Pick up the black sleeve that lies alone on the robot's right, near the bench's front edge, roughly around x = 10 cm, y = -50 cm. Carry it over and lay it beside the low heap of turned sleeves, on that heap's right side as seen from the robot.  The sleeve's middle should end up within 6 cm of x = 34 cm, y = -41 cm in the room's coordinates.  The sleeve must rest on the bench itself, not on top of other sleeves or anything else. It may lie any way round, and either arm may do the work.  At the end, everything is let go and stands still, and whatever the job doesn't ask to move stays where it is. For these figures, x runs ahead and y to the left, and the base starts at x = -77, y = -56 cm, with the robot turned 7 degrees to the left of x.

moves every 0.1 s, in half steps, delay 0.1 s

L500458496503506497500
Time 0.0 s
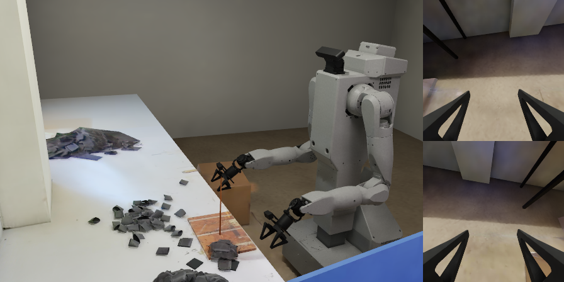C520 R504763781423561482465483592089e649732825 L560766643431563464465514593090e697733706 E500536

L502414490507512492500
L499380480507514492500
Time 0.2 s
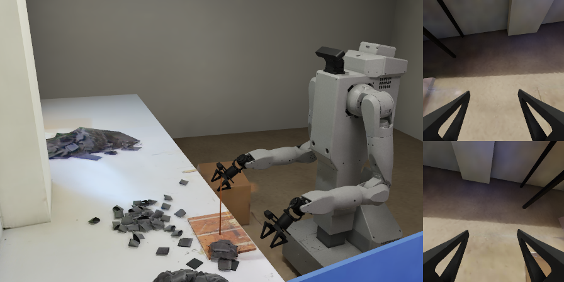C520 R504763781423561482465483592089e649732825 L561762645432568471470511595090e697732702 E500536

L495370468502514494500
L507388471504512491500
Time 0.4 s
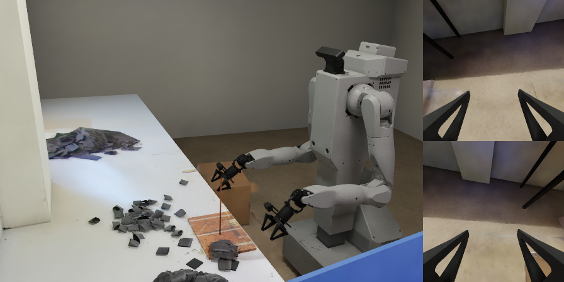C520 R504763781423561482465483592089e649732825 L560748641432568474474510596090e697730694 E500536

R499496502 L501422486502510494500
R498492499 L510418485507512488500e549364223
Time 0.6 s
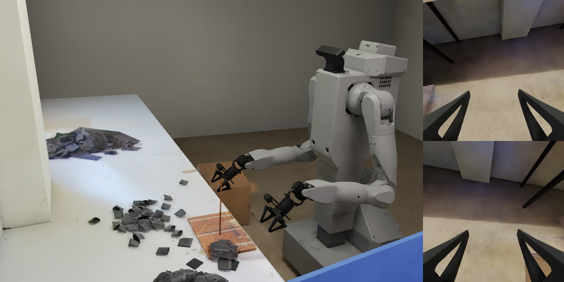C520 R504763781423561482465483592089e649731825 L558742642430567477477509597090e698727684 E500536

L515388478508516484500e536326192
L516354470510518480500e523284170
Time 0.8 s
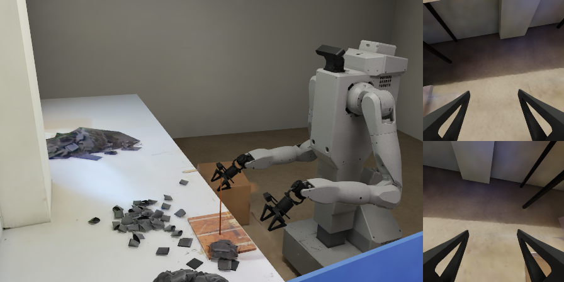C520 R504763781423561482465483592089e649730825 L558741642431569480479507597090e700723675 E500536

L516362470507516481500e516288199
L522340466509520478500e509256195
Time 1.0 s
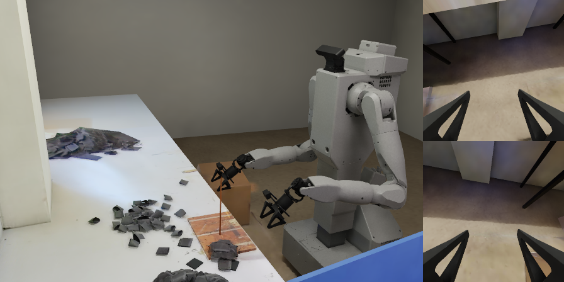C520 R504763781423561482465483592089e649730825 L556735641430569482481506598090e700718664 E500536

L528366468509516476500e511264228
L533346464510518474500e503236231
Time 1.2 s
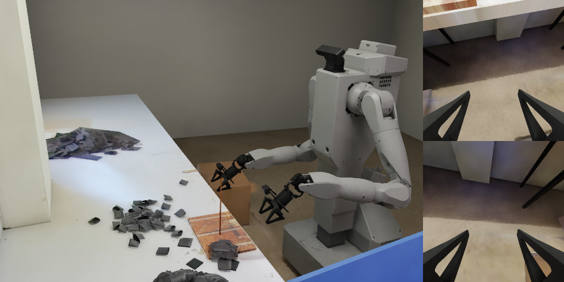C520 R504763781423561482465483592089e649730825 L556730642430570486485505599090e700712655 E500536

L535364460508516475500e505250262
R500496500 L538368457508514475500e504258289
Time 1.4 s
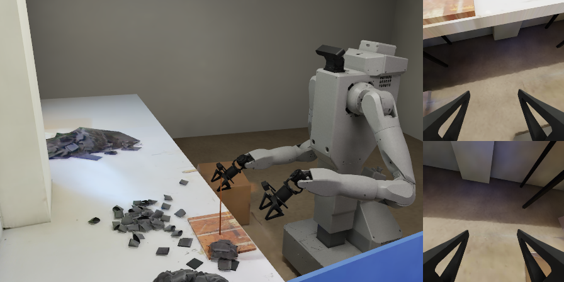C520 R504763781423561482465483592089e649730825 L555725642431571489488504599090e700705645 E500536

R500496500 L539372455507512477500e505270315
R500496500 L539382455506508479500e506288341
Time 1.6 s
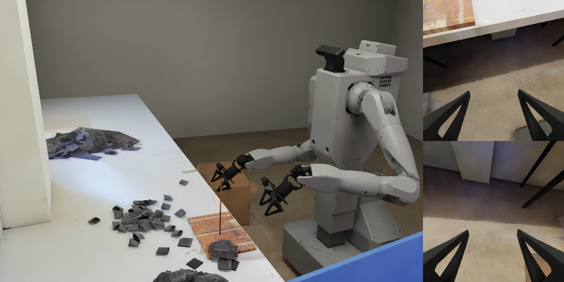C520 R504763781423561482465483592089e649730825 L555720642432573493492502600090e699697637 E500536

R500496500 L537390454503506480500e506306367
R500496500 L534404457502506484500e508330391
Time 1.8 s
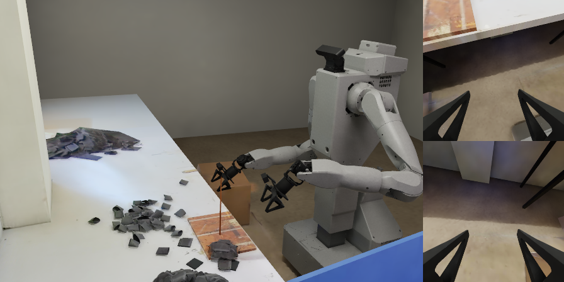C520 R504763781423561482465483592089e649730825 L557715641435576495494501600090e699688629 E500536

R500496500 L526416461502504488500e507354415
R500496500 L520430465501502492500e507382438
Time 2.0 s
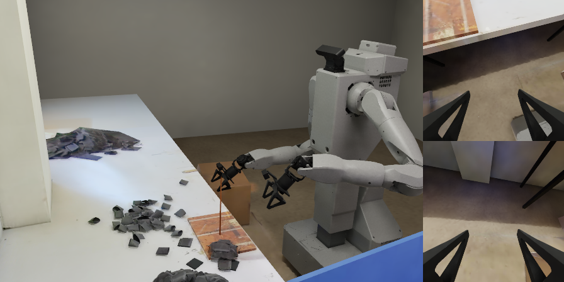C520 R504763781423561482465483592089e649730825 L558710639438578498496500600090e699678622 E500536

L511444472e504412457
R500496500 L503458482
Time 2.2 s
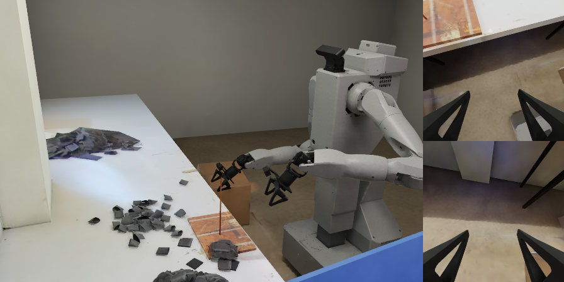C520 R504763781423561482465483592089e649730825 L560706636440580498496499600090e699670618 E500536

R500496500 L499472491
L502490505e499466487
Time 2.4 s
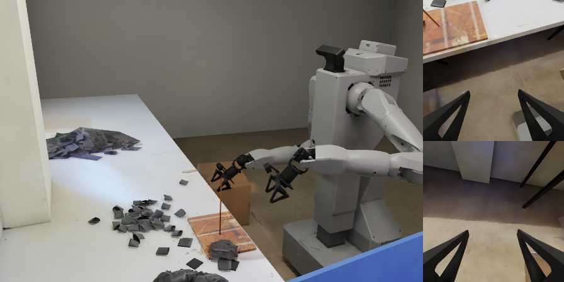C520 R504763781423561482465483592089e649730825 L559702634438579496495501600090e699666616 E500536

R500496500 L505498508501502496500e499460485
R500496500 L502488501
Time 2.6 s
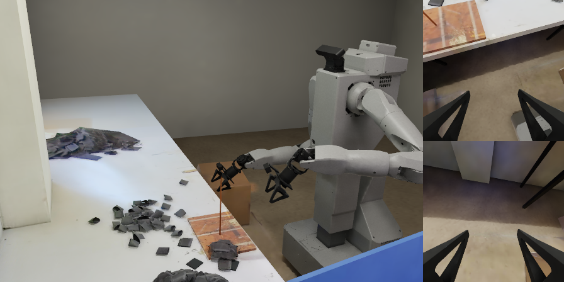C520 R504763781423561482465483592089e649730825 L561707637442581500497499600090e699664616 E500536

R500496500 L494468489
L496480494
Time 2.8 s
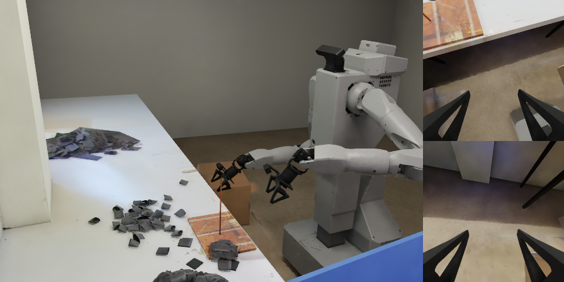C520 R504763781423561482465483592089e649730825 L559701635439579498497500600090e698662615 E500536

L504498501
L507506505
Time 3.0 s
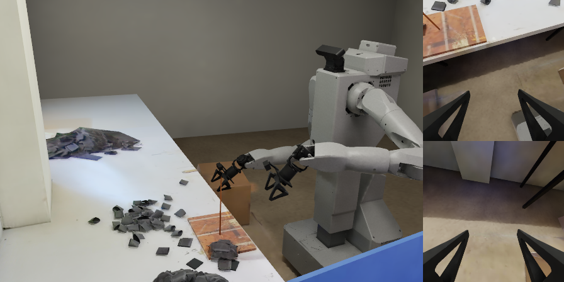C520 R504763781423561482465483592089e649730825 L559701635439579498496500600090e698662615 E500536

L504500501
L502496501
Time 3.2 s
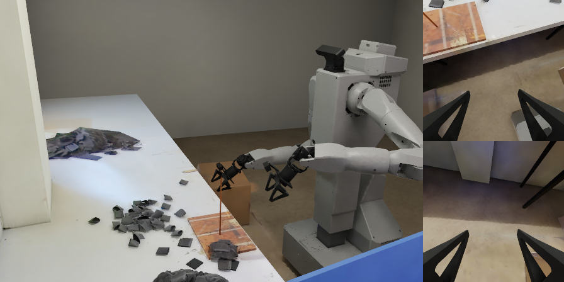C520 R504763781423561482465483592089e649730825 L559702635440580498497500600090e699662615 E500536

L500494500
L500496500
R500496500 L500496500
L500496500
hold
L500496500
R500496500 L500496500
L500496500
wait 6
L500496500
hold
hold
hold
B505498494
B509496488
B514495484
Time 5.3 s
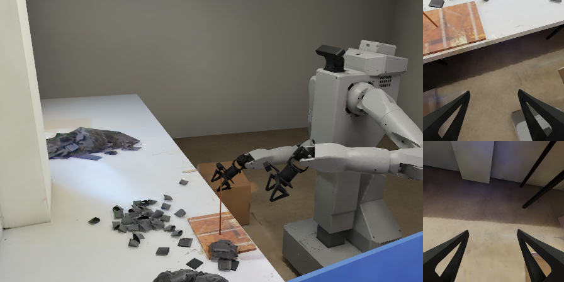C520 R504763782423561482465483592089e649730825 L559702635440580498497500600090e697662614 E500536

L499496502 B517493482
L499496502 B518493481
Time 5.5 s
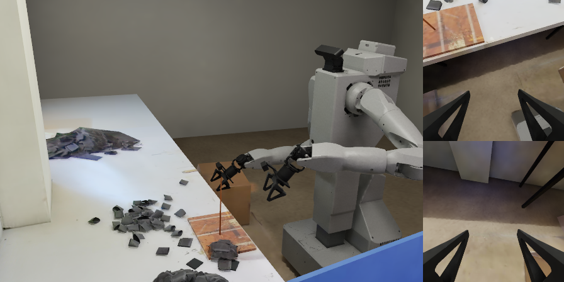C520 R503763785423561484467483593089e648730826 L554702637440580499499500600090e693662614 E500536

L499496502 B519493481
R500496500 B519493482
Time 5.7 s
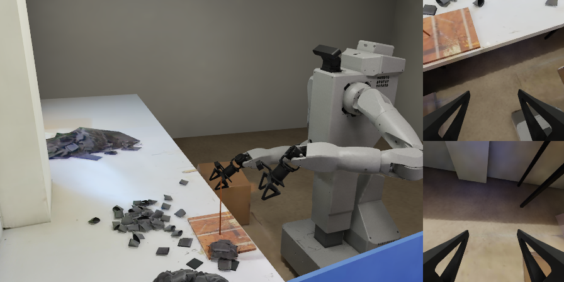C520 R501763788422561485468483593089e647730826 L550702640440580500501500600090e688662613 E500536

B519493482
B519493482
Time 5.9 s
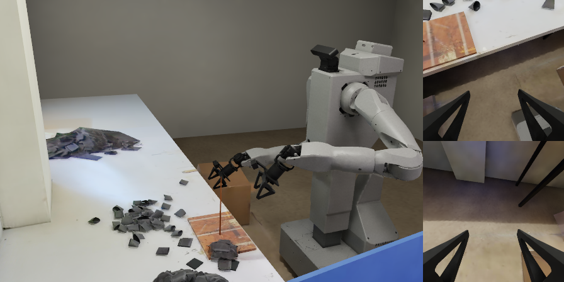C520 R498763791422561487470483594089e645730827 L545702642440580501503500600090e682662613 E500536

B518493482
B518493482
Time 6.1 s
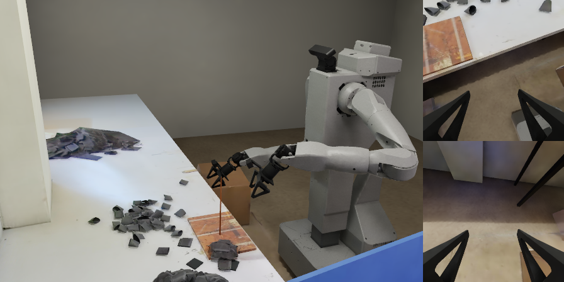C520 R497763794422561488472483594089e644730827 L540702644440580502504500600090e677662613 E500536

B518493482
B518493481
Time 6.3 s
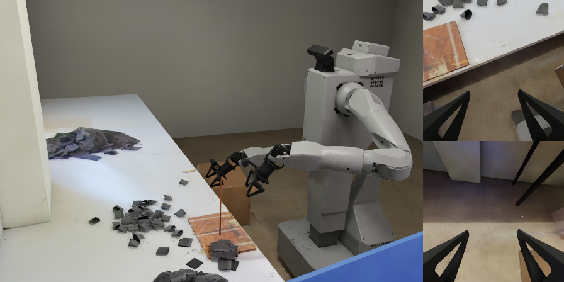C520 R495763798422561490474483595089e643730827 L535702647440580504506500600090e672662613 E500536

B519493481
B519492481
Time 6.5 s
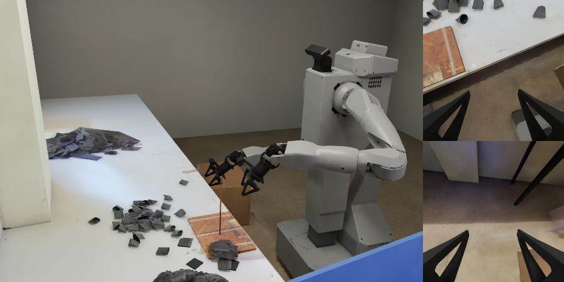C520 R493763801422561491476483595089e642730828 L531702649440580505508500600090e666662613 E500536

B519492482
B519492482
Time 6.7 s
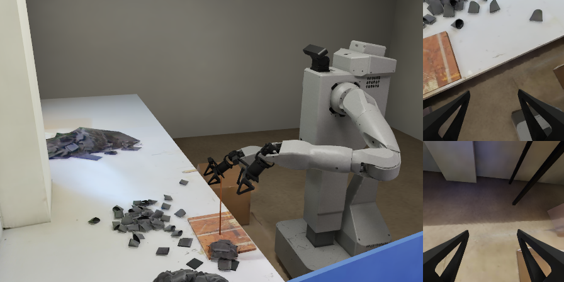C520 R491763804421561493478483596089e640730828 L526702652440580506510500599090e661662613 E500536

B519493482
B518493482
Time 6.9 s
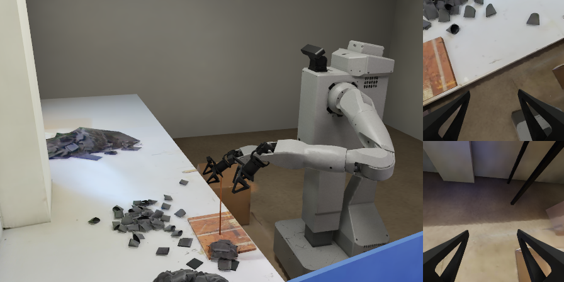C520 R490763808421561494479483596089e639730829 L521702655440580507512500599090e656662613 E500536

B518493481
B518493482
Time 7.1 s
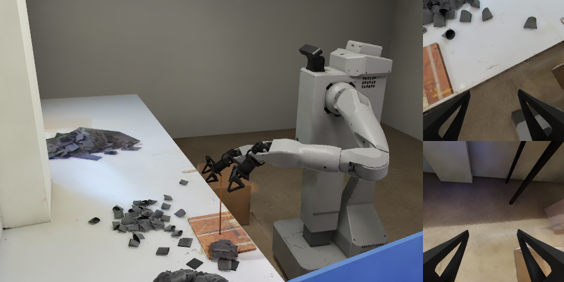C520 R488763811421561496481483597089e638730830 L517702658440580508514500599090e650662613 E500536

B519493482
B519493482
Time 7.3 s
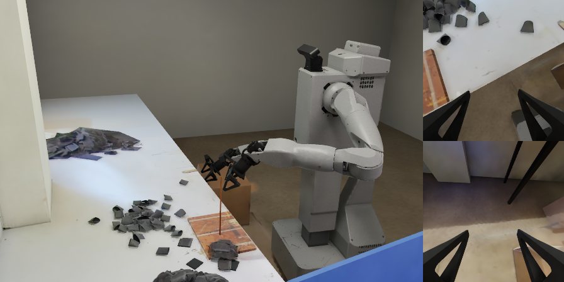C520 R487763815421561497483483597089e637730830 L513702661440580509516500599090e645662614 E500536

B519493482
B519493481
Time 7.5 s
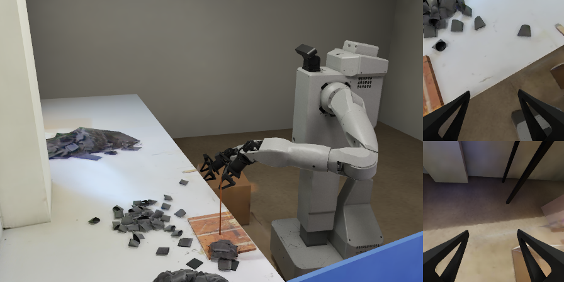C520 R485763818421561499485483597089e636730831 L508702663440580510518500598090e640662614 E500536

B519493481
B518493481
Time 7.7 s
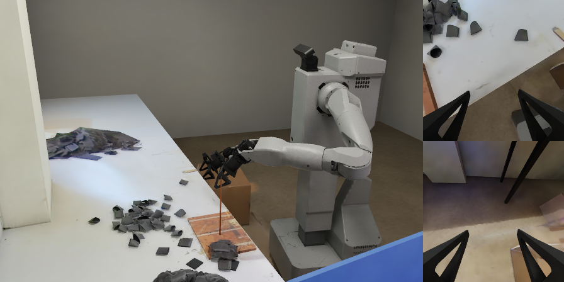C520 R484763821421561500487483598089e634730831 L504702667441580511520500598090e634662615 E500536

B518493482
B518493482
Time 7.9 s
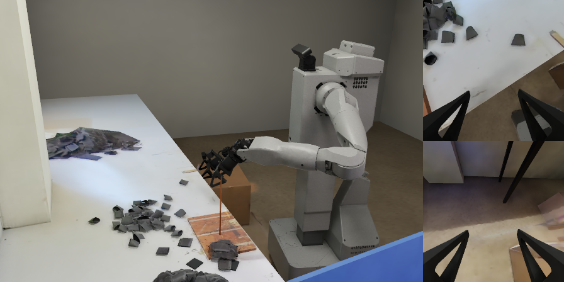C520 R482763825421561502489483598089e633730832 L499702670441580513521500598090e629662616 E500536

B519493482
B519493482
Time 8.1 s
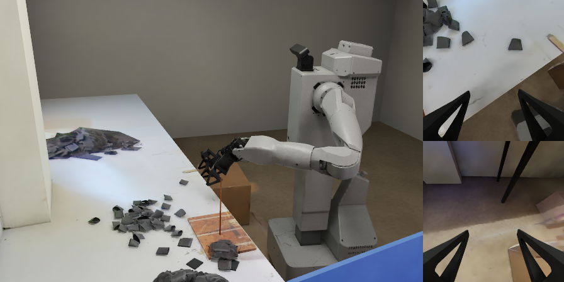C520 R481763828421561503490483598089e632730833 L495702673441580514523500597090e624662616 E500536

B519493482
B519493482
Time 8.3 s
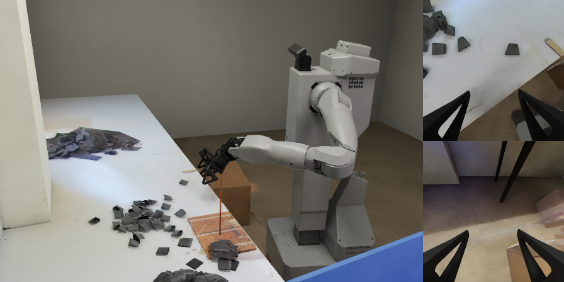C520 R480763832421561505492483598089e631730833 L491702676441580515525500597090e619662617 E500536

B519493482
B519493482
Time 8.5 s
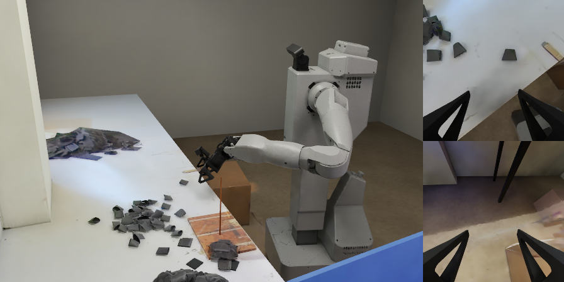C520 R479763836421561506494483598089e630730834 L487702680442580516527500596090e614662618 E500536

B518493482
B518493481
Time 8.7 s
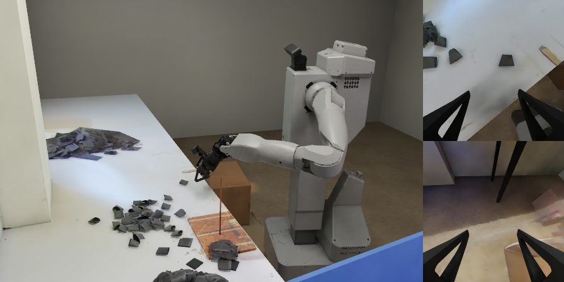C520 R478763839421561508496483598089e629730835 L483702683442580517529500596090e608662619 E500536

B514495487
B509497492
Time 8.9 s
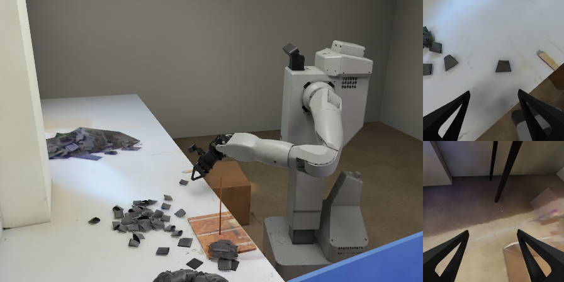C520 R477763843422561509498483598089e628730835 L479702687442580518530500595090e604662620 E500536

B505498497
hold
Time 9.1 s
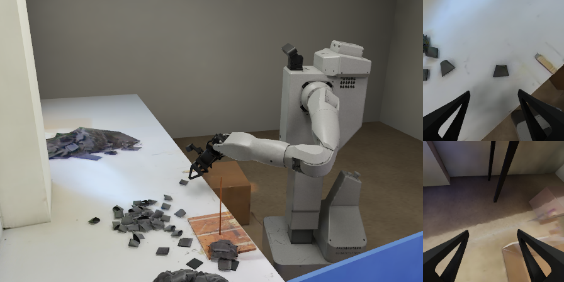C520 R476763844422561510499483598089e627730836 L478702688443580519531500595090e602662621 E500536

hold
hold
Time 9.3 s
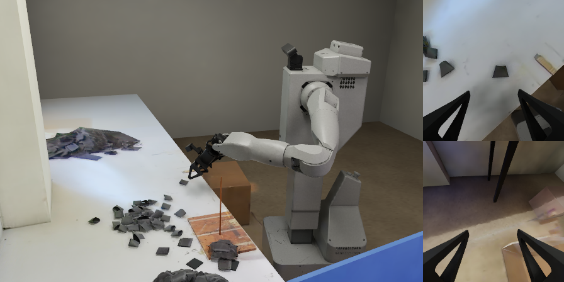C520 R476763844422561510499483598089e627730836 L478702688443580519531500595090e601662621 E500536

L498496500
L480510514
L464520525
L459526537
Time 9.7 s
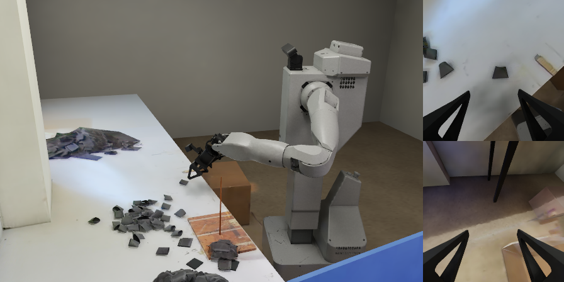C520 R476763844422561510498483598089e627730836 L475704690442580518531501595090e599665623 E500536

L475514530e468492509
L480506520e474476502
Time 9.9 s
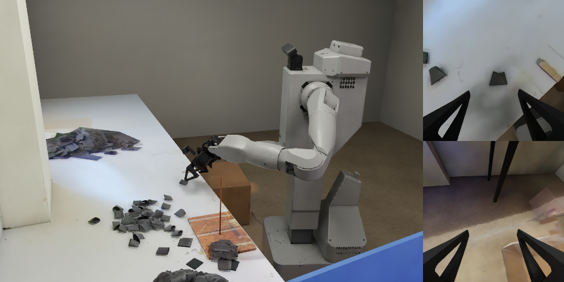C520 R476763844422561510499483598089e627730836 L473708694444580519532500595090e595667625 E500536

L474496508e476474500
L466484499500498506500
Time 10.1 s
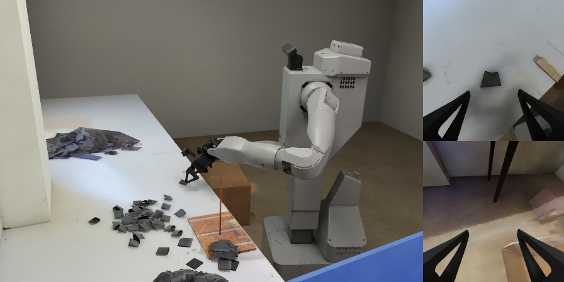C520 R476763844422561510499483598089e627730836 L472710696445581520533499595090e593666625 E500536

L472488504
L484500512
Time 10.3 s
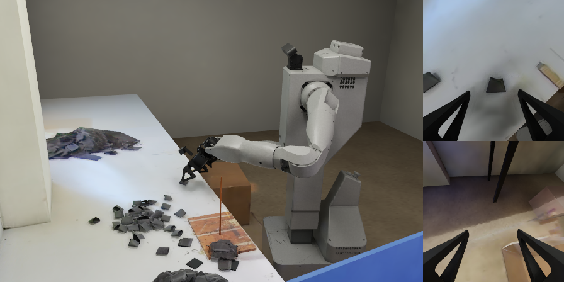C520 R476763844422561510499483598089e627730836 L468707694441579518531501595090e591665626 E500536

L490510516e482484502
L492506512e482474498
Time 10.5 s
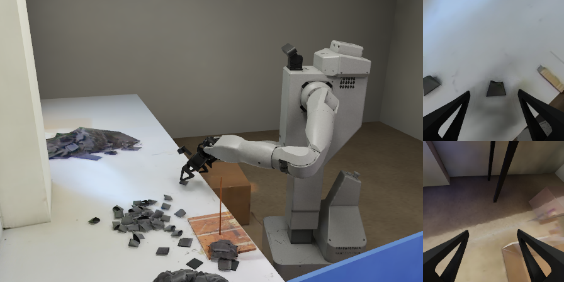C520 R476763844422561510499483598089e627730836 L468711697443580519532500595090e590665626 E500536

L486494506
L476478500
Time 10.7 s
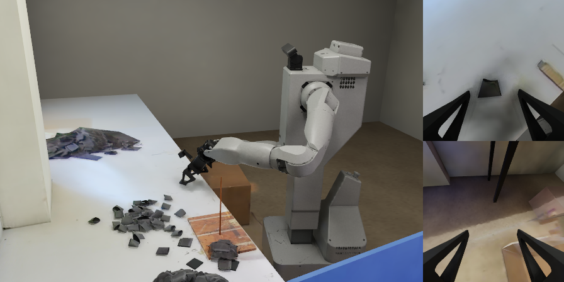C520 R476763844422561510499483598089e627730836 L468712699444580520533499595090e589664627 E500536

R500496500 L480488500
L492500504e490484500
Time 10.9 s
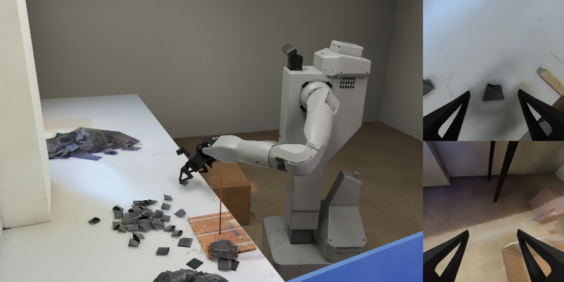C520 R476763844422561510499483598089e627730836 L466709697442579519531501595090e588663627 E500536

L500502506e494484498
L498492500
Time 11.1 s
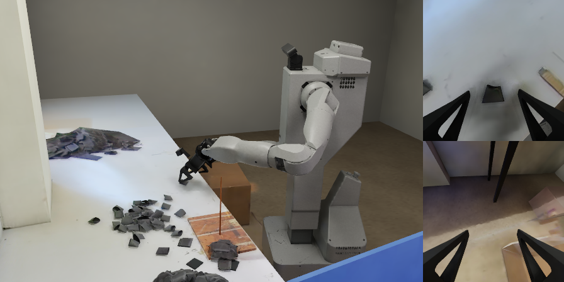C520 R476763844422561510499483598089e627730836 L467714699444581520532499595090e587663627 E500536

L490478494
L494488496
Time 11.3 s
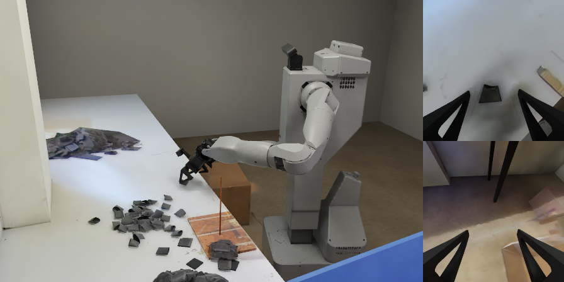C520 R476763844422561510499483598089e627730836 L466710699442579520532500595090e587662627 E500536

hold
hold
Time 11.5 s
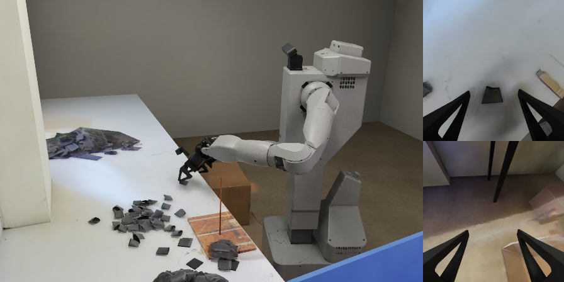C520 R476763844422561510499483598089e627730836 L466710698442579520532500595090e587662627 E500536

hold
hold
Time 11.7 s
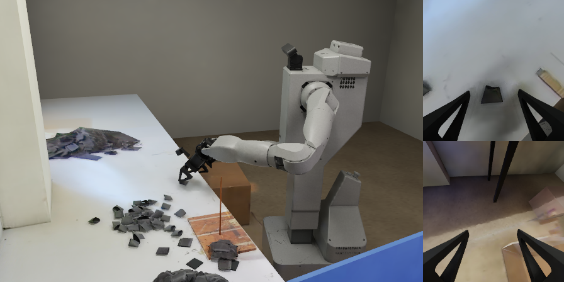C520 R476763844422561510499483598089e627730836 L466711698443580519532500595090e587662627 E500536

hold
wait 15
L500504498500500500479
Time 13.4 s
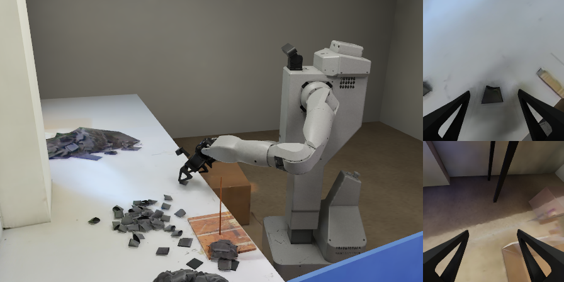C520 R476763844422561510499483598089e627730836 L466711698443580519532500595090e587662627 E500536

L500510498500500500479
L502514498500500500489
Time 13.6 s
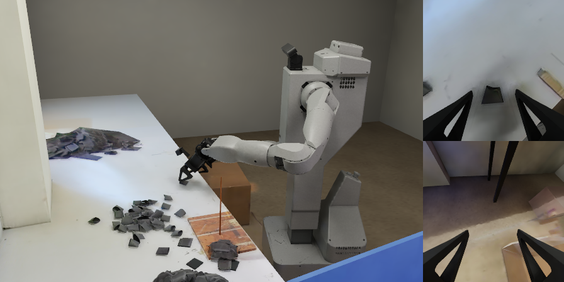C520 R476763844422561510499483598089e627730836 L465711698442579519532500595066e587662627 E500536

L502514498e498484496
L502516498e496480494
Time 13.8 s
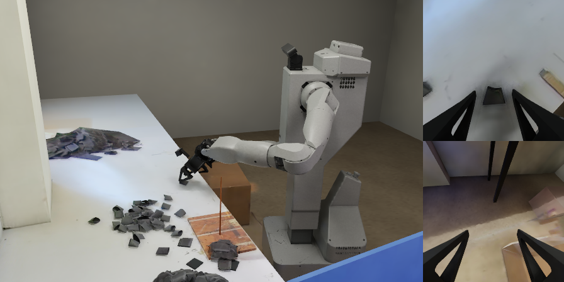C520 R476763844422561510499483598089e627730836 L466713698442579519532500595067e587662627 E500536

L500510496
L490494492
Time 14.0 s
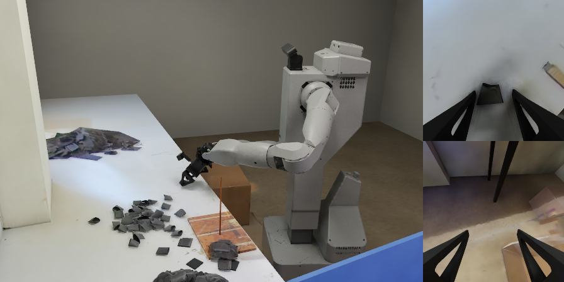C520 R476763844422561510499483598089e627730836 L467716698443580520532500595067e586661626 E500536

R498496500 L494502492
L500506496
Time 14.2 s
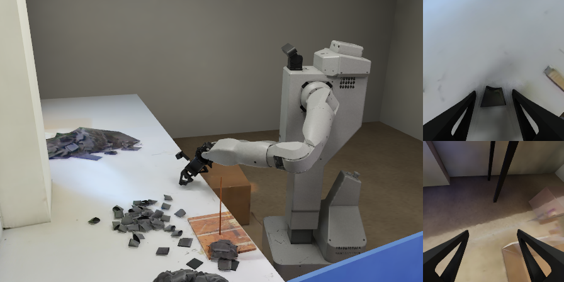C520 R476763844422561510499483598089e627730836 L465715698442579519532500595067e586661626 E500536

hold
R500496500 Le498486496
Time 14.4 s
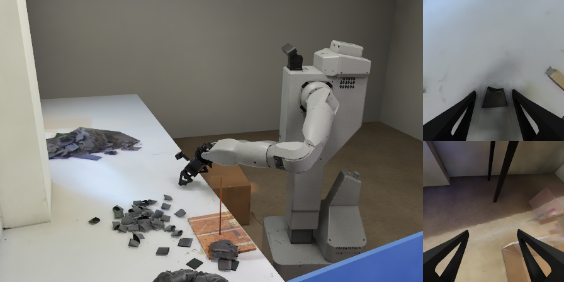C520 R476763844422561510499483598089e627730836 L465716697442579519532500595067e586660626 E500536

R500496500 Le498486496
L502494500
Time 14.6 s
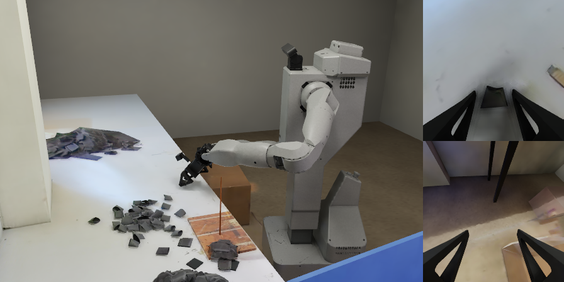C520 R476763844422561510499483598089e627730836 L466717698442579519532500595068e586660626 E500536

L498492500
hold
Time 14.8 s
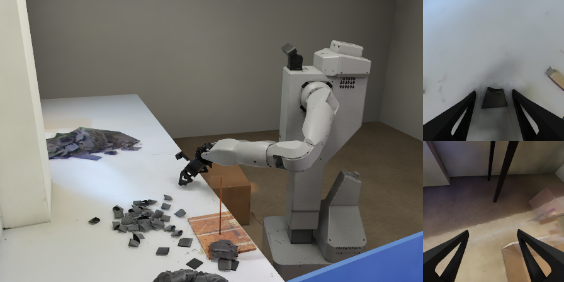C520 R476763844422561510499483598089e627730836 L465715697441578519532500595068e586660626 E500536

L504502500
hold
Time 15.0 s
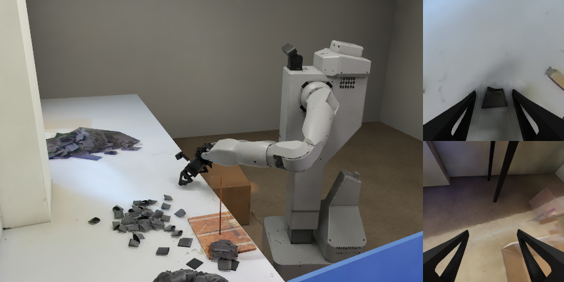C520 R476763844422561510499483598089e627730836 L465716698442579519532500595068e586660626 E500536

L498494500
R500496500 L500496500
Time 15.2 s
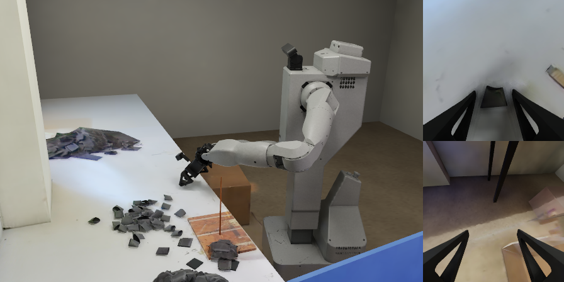C520 R476763844422561510499483598089e627730836 L466717697442579519532500595068e586659626 E500536

L500494500
L500496500
L500496500
L500496500
L500496500
L500496500
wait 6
R500496500
hold
hold
L500496500500500500495
L500496500500500500495
L500496500500500500491
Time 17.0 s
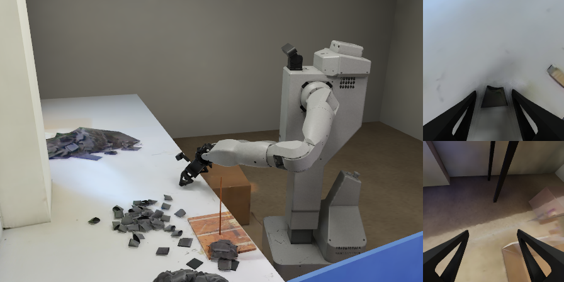C520 R476763844422561510499483598089e627730836 L466717697442579519532500595062e586659626 E500536

L500496500500500500491
L500496500500500500491
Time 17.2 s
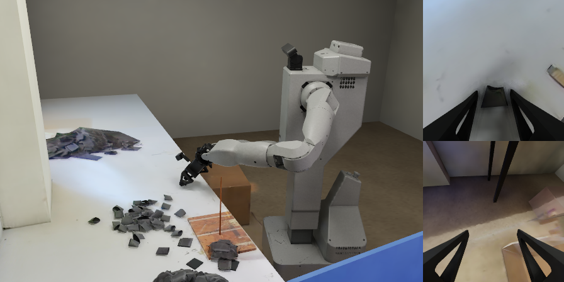C520 R476763844422561510499483598089e627730836 L466717697442579519532500595055e586659626 E500536

L500496500500500500491
L500496500500500500491
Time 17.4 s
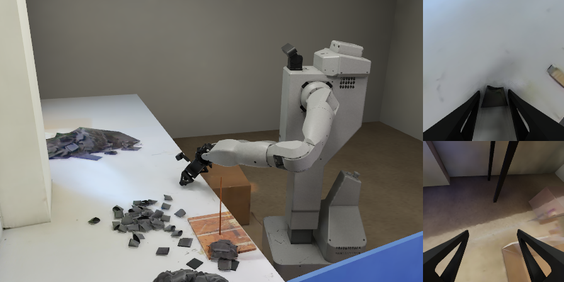C520 R476763844422561510499483598089e627730836 L466717697442579519532500595048e586659626 E500536

L498496500500500500491
L500496500500500500491
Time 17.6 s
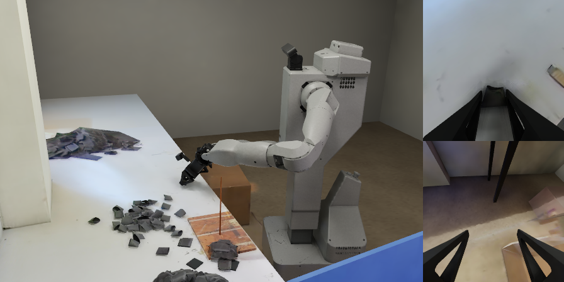C520 R476763844422561510499483598089e627730836 L465717697442579519532500595043e586659626 E500536

L500496502500500500491
L500496502500500500491
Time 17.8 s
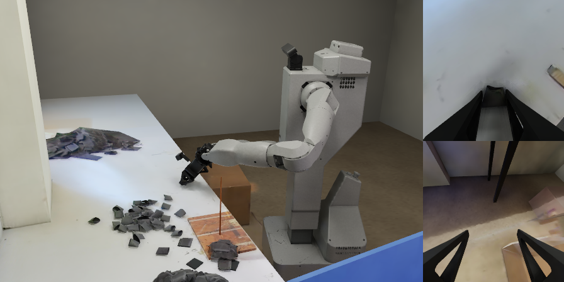C520 R476763844422561510499483598089e627730836 L465716697442579519532500595042e586659626 E500536

L500498500500500500491
L500498500500500500495
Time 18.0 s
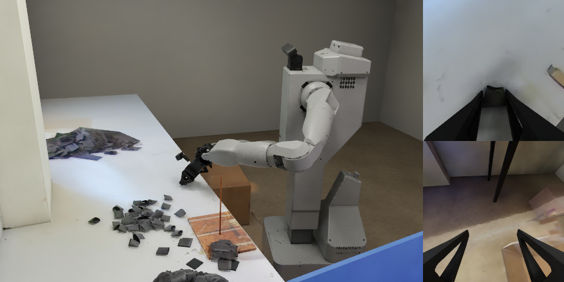C520 R476763844422561510499483598089e627730836 L465716697442579519532500595041e586659626 E500536

L500498500500500500495
L500498500500500500495
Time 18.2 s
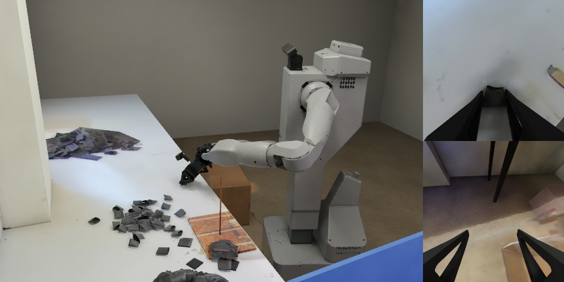C520 R476763844422561510499483598089e627730836 L465716697442579519532500595041e586659626 E500536

L500498500500500500506
hold
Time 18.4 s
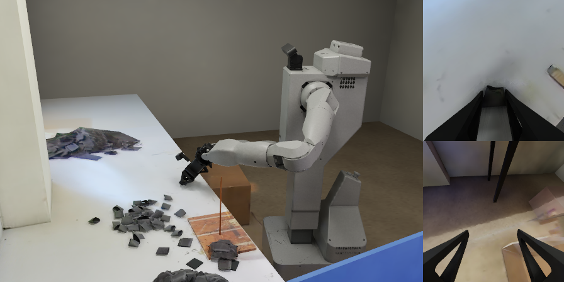C520 R476763844422561510499483598089e627730836 L465716697442579519532500595041e586659626 E500536

hold
hold
hold
L500496502
L500496500
L500496500
L500496500
L500496502
hold
L500496500
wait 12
L500476500
L500456500
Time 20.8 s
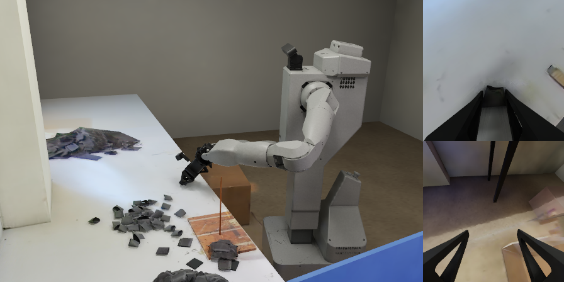C520 R476763844422561510499483598089e627730836 L466717697443580519532499595041e586659626 E500536

L490422492
L478394486
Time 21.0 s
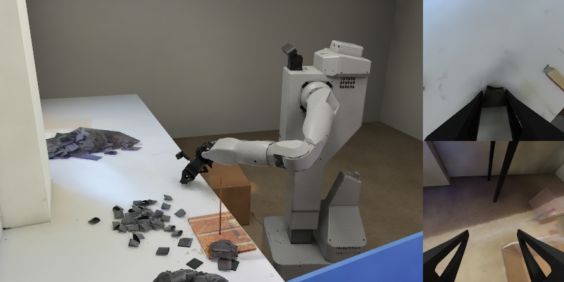C520 R476763844422561510499483598089e627730836 L466712697444580520532499595041e586658626 E500536

L480422486
L490464492
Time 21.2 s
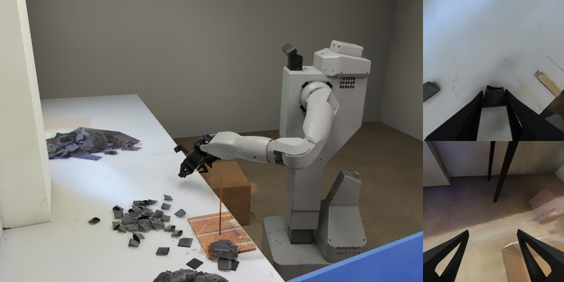C520 R476763844422561510499483598089e627730836 L462700696441579520531500595041e585655625 E500536

hold
L508512500
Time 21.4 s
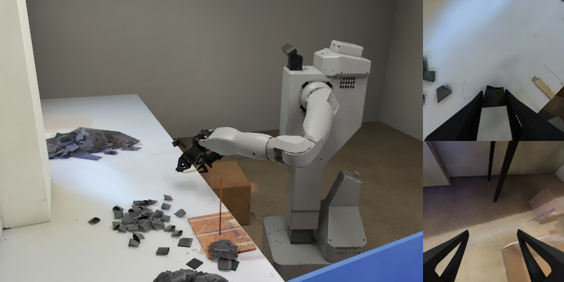C520 R476763844422561510499483598089e627730836 L463701696442579519531500595041e585655625 E500536

hold
L496490498
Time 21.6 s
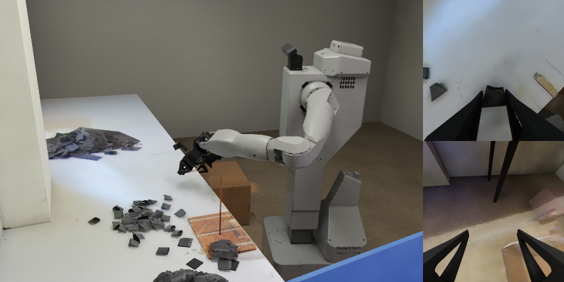C520 R476763844422561510499483598089e627730836 L464703696443580519532500595041e585655625 E500536

L496488498
L498492500
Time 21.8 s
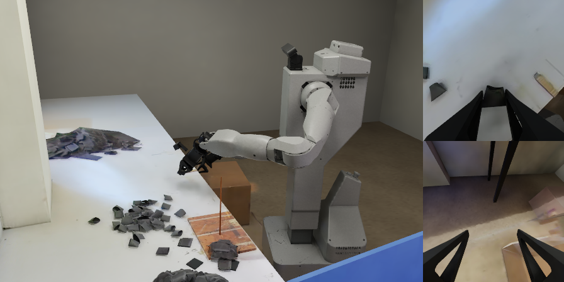C520 R476763844422561510499483598089e627730836 L464702696443580519531500595041e585655625 E500536

L498494500
hold
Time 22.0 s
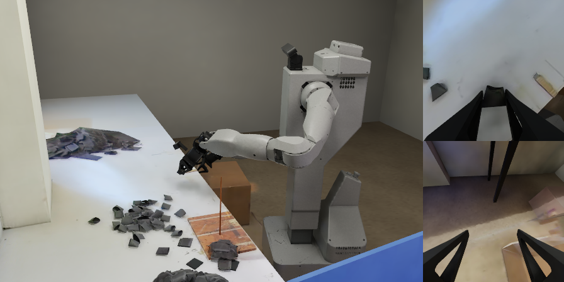C520 R476763844422561510499483598089e627730836 L463702696442579519531500595041e585655625 E500536

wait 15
L476486484500490500500
L453476469500480500500
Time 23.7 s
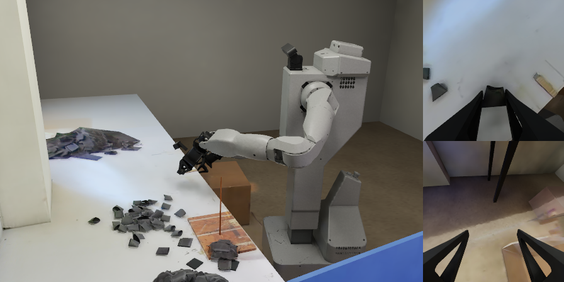C520 R476763844422561510499483598089e627730836 L463702694442580518530500596041e584655625 E500536

L437468465500474502500
L435472471502476502500
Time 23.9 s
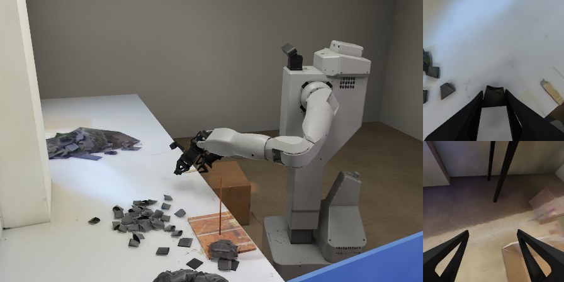C520 R476763844422561510499483598089e627730836 L456699689440579511520501598041e582655627 E500536

L436480473502476500500e456486521
L437484469502476500500e454480523
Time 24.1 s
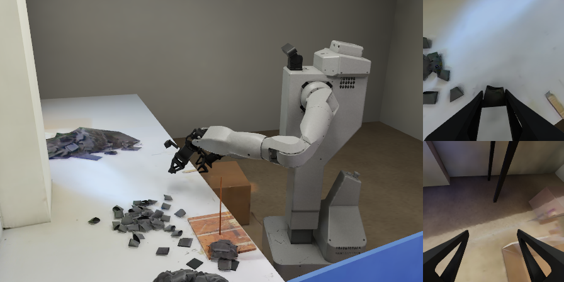C520 R476763844422561510499483598089e627730836 L451698687440580507512500599041e578655629 E500536

L431480465500474502500
L425476463500472504500
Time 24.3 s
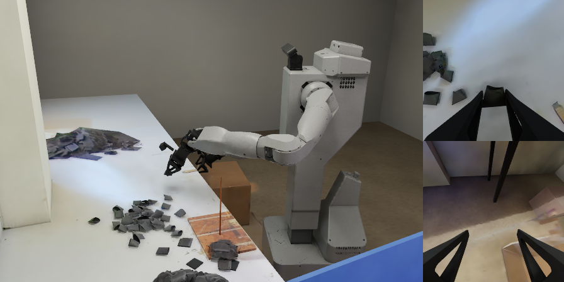C520 R476763844422561510499483598089e627730836 L445697682440580501503501600041e574654631 E500536

L431486469502474502500
L434500473504476500500
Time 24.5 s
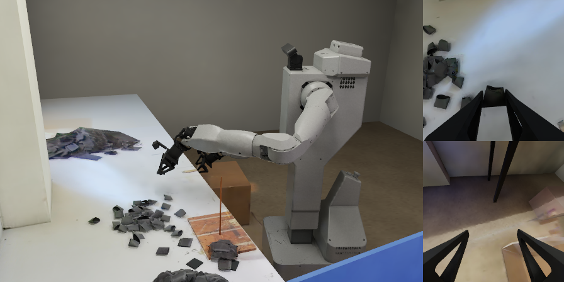C520 R476763844422561510499483598089e627730836 L438694678439579495493501600041e569655635 E500536

L435506469502476500500e449486537
L435506467500476500500e449482539
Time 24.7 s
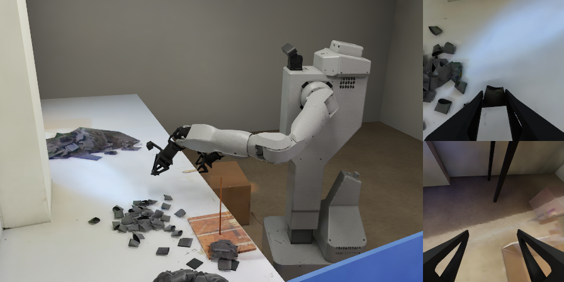C520 R476763844422561510499483598089e627730836 L432697674440580491485500599041e565654638 E500536

L433498467500474502500
L427486469502474504500
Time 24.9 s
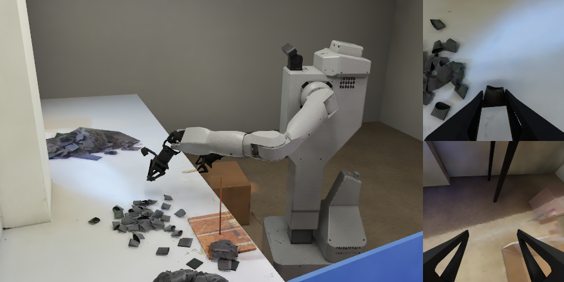C520 R476763844422561510499483598089e627730836 L426699670442580485476501597041e560654642 E500536

L432500473502476502500
R500496502 L440526475500474500500
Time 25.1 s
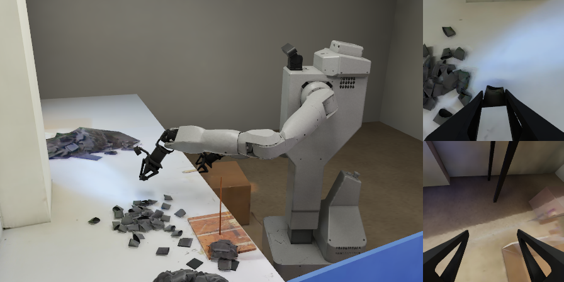C520 R476763844422561510499483598089e627730836 L419697666442579480468500595041e555654647 E500536

L446538479500474500500e449498563
L454544483502476500500e453498563
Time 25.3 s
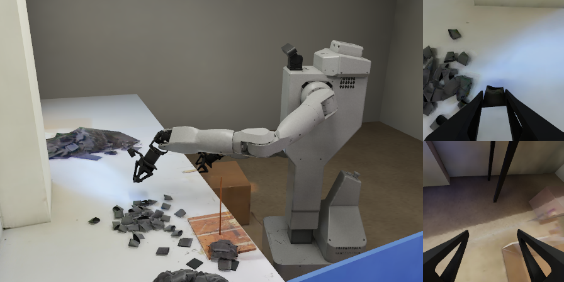C520 R476763844422561510499483598089e627730836 L414701662445579474458500591041e550654653 E500536

L470522493502486500500
L484518502
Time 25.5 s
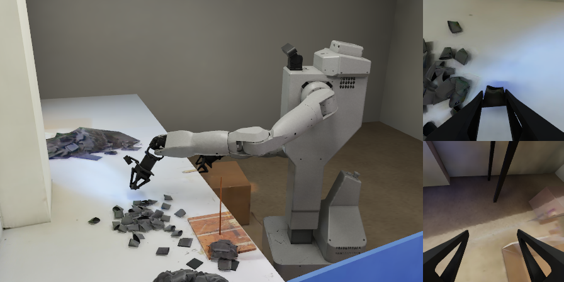C520 R476763844422561510499483598089e627730836 L412707661448580471453501588041e547655657 E500536

L494522504
L498530500
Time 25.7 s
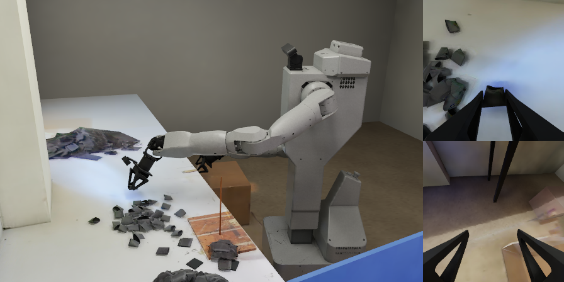C520 R476763844422561510499483598089e627730836 L410707662446579472453499588041e546655659 E500536

L500532498
L502530502
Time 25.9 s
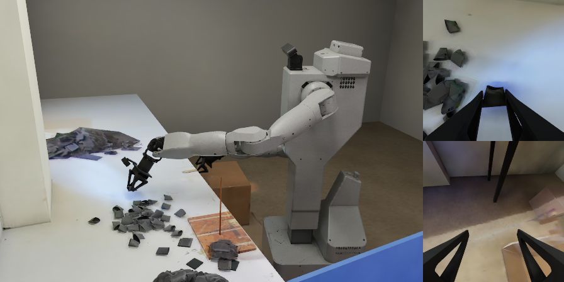C520 R476763844422561510499483598089e627730836 L410709661446579471453500588041e546656659 E500536

L500522506
L500516506
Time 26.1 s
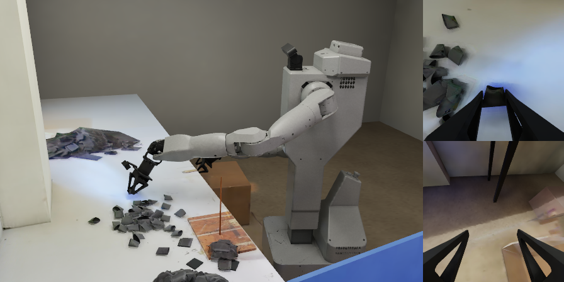C520 R476763844422561510499483598089e627730836 L410712662447580472453500588041e546657660 E500536

L500516502
L500514502
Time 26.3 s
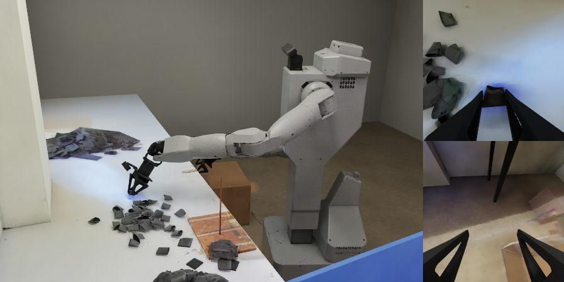C520 R476763844422561510499483598089e627730836 L410713662446580472453499588041e546658660 E500536

L500518502
L500512502
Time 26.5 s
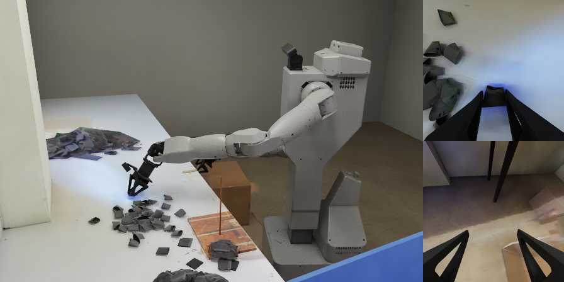C520 R476763844422561510499483598089e627730836 L410714661446580472453500588041e546658660 E500536

L500506502e498490500
Le498488498
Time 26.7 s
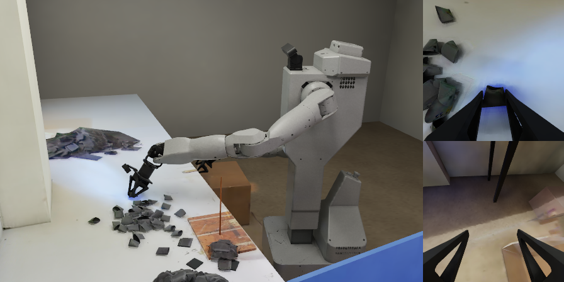C520 R476763844422561510499483598089e627730836 L411716662447580471453500588041e546658661 E500536

hold
L498494502
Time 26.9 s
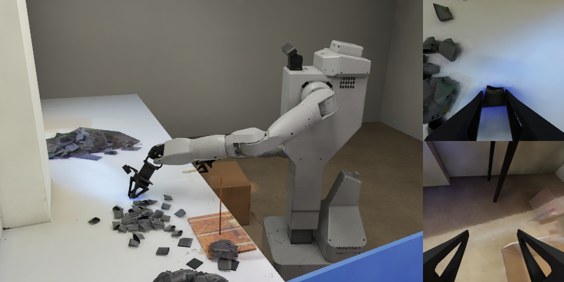C520 R476763844422561510499483598089e627730836 L410716662446579471453500588041e546657660 E500536

hold
hold
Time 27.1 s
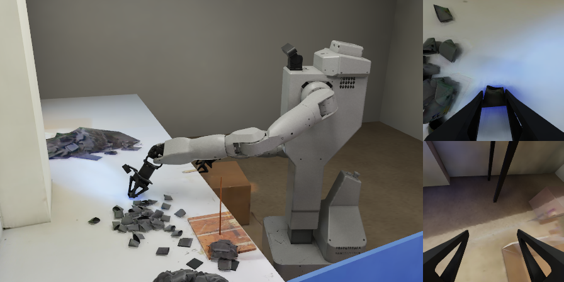C520 R476763844422561510499483598089e627730836 L410716662446579471453500588041e546657660 E500536

hold
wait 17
L500498500500500500526
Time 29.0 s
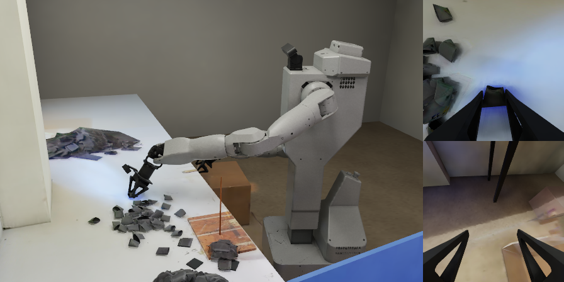C520 R476763844422561510499483598089e627730836 L410716662446579472453500588041e546657660 E500536

L500496500500500500526
L500496500500500500517
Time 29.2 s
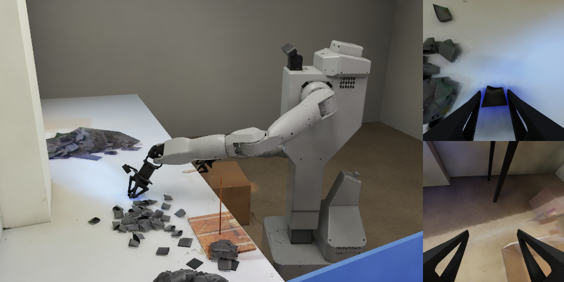C520 R476763844422561510499483598089e627730836 L410716662446579472453500588064e546657660 E500536

hold
hold
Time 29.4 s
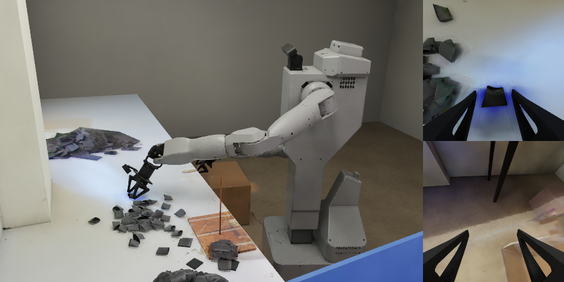C520 R476763844422561510499483598089e627730836 L410716662446579472453500588066e546657660 E500536

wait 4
L508462504
L514426508
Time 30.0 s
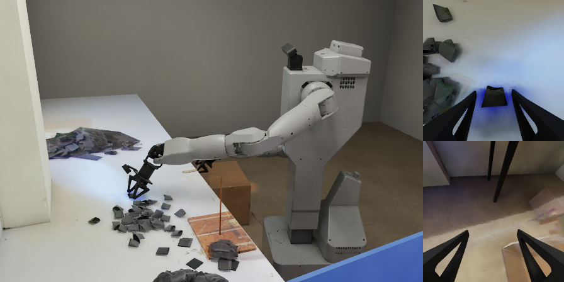C520 R476763844422561510499483598089e627730836 L411716662447580471452500588066e546657659 E500536

L534396517
L546380519
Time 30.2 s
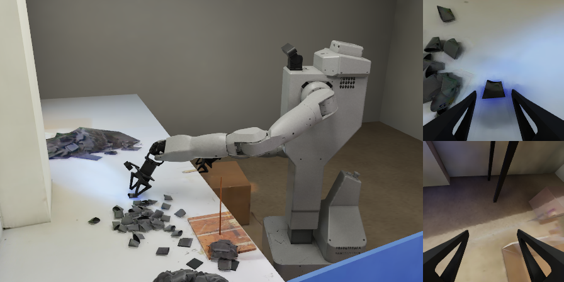C520 R476763844422561510499483598089e627730836 L414707665448580471452501588066e548655655 E500536

L532422511
L512472496
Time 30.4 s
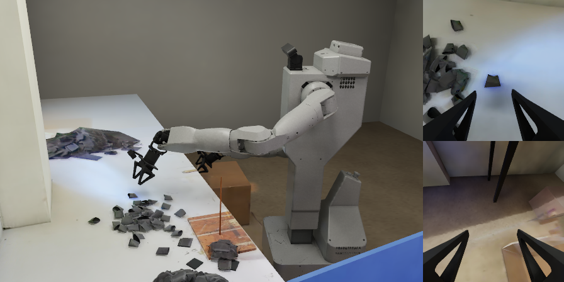C520 R476763844422561510499483598089e627730836 L418696667446579473453499588066e550652651 E500536

L502502492
L504510502
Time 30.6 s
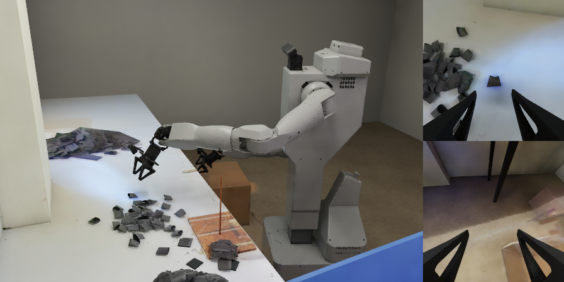C520 R476763844422561510499483598089e627730836 L418696665446579471453499588066e551651650 E500536

hold
L500496502
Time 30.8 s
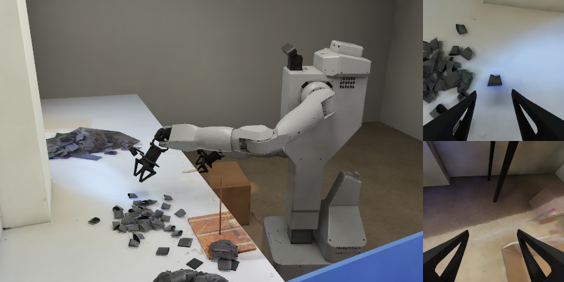C520 R476763844422561510499483598089e627730836 L418697665446579471453500588066e551652650 E500536

hold
hold
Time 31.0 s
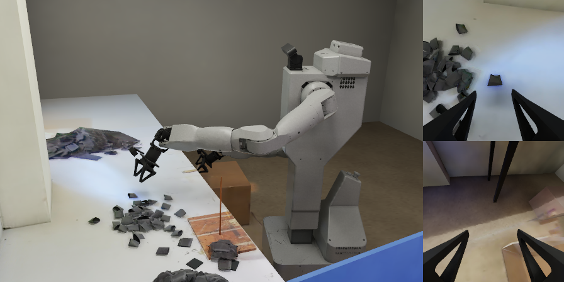C520 R476763844422561510499483598089e627730836 L418697665446579471453500588066e551652650 E500536

hold
L500496500
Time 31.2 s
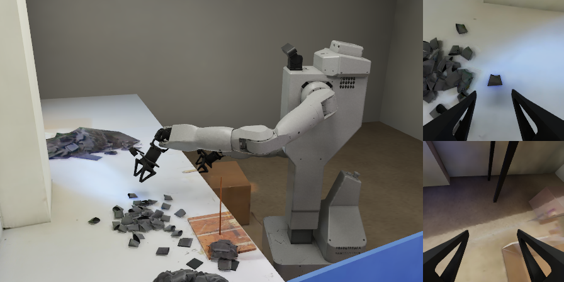C520 R476763844422561510499483598089e627730836 L418697665446579471453500588066e551652650 E500536

hold
hold
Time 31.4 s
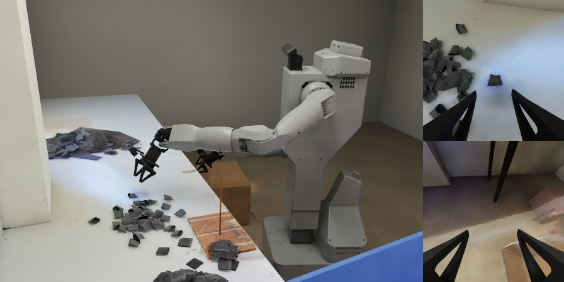C520 R476763844422561510499483598089e627730836 L418697665446579471453500588066e551652650 E500536

hold
hold
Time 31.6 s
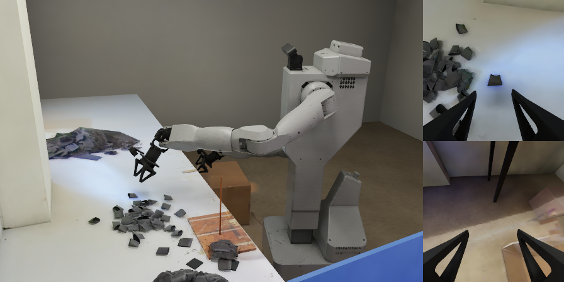C520 R476763844422561510499483598089e627730836 L418697665446579471453500588066e551652650 E500536

hold
hold
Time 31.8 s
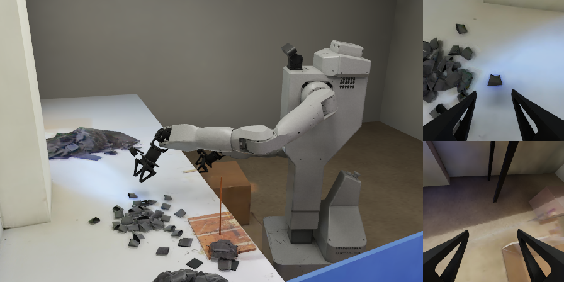C520 R476763844422561510499483598089e627730836 L418697665446579471453500588066e551652650 E500536

hold
hold
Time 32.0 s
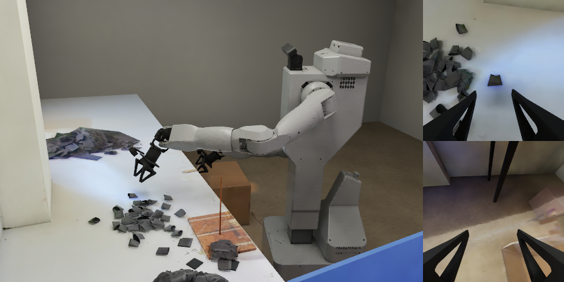C520 R476763844422561510499483598089e627730836 L418697665446579471453500588066e551652650 E500536

L500496500
hold
hold
hold
hold
hold
hold
L500496500
done
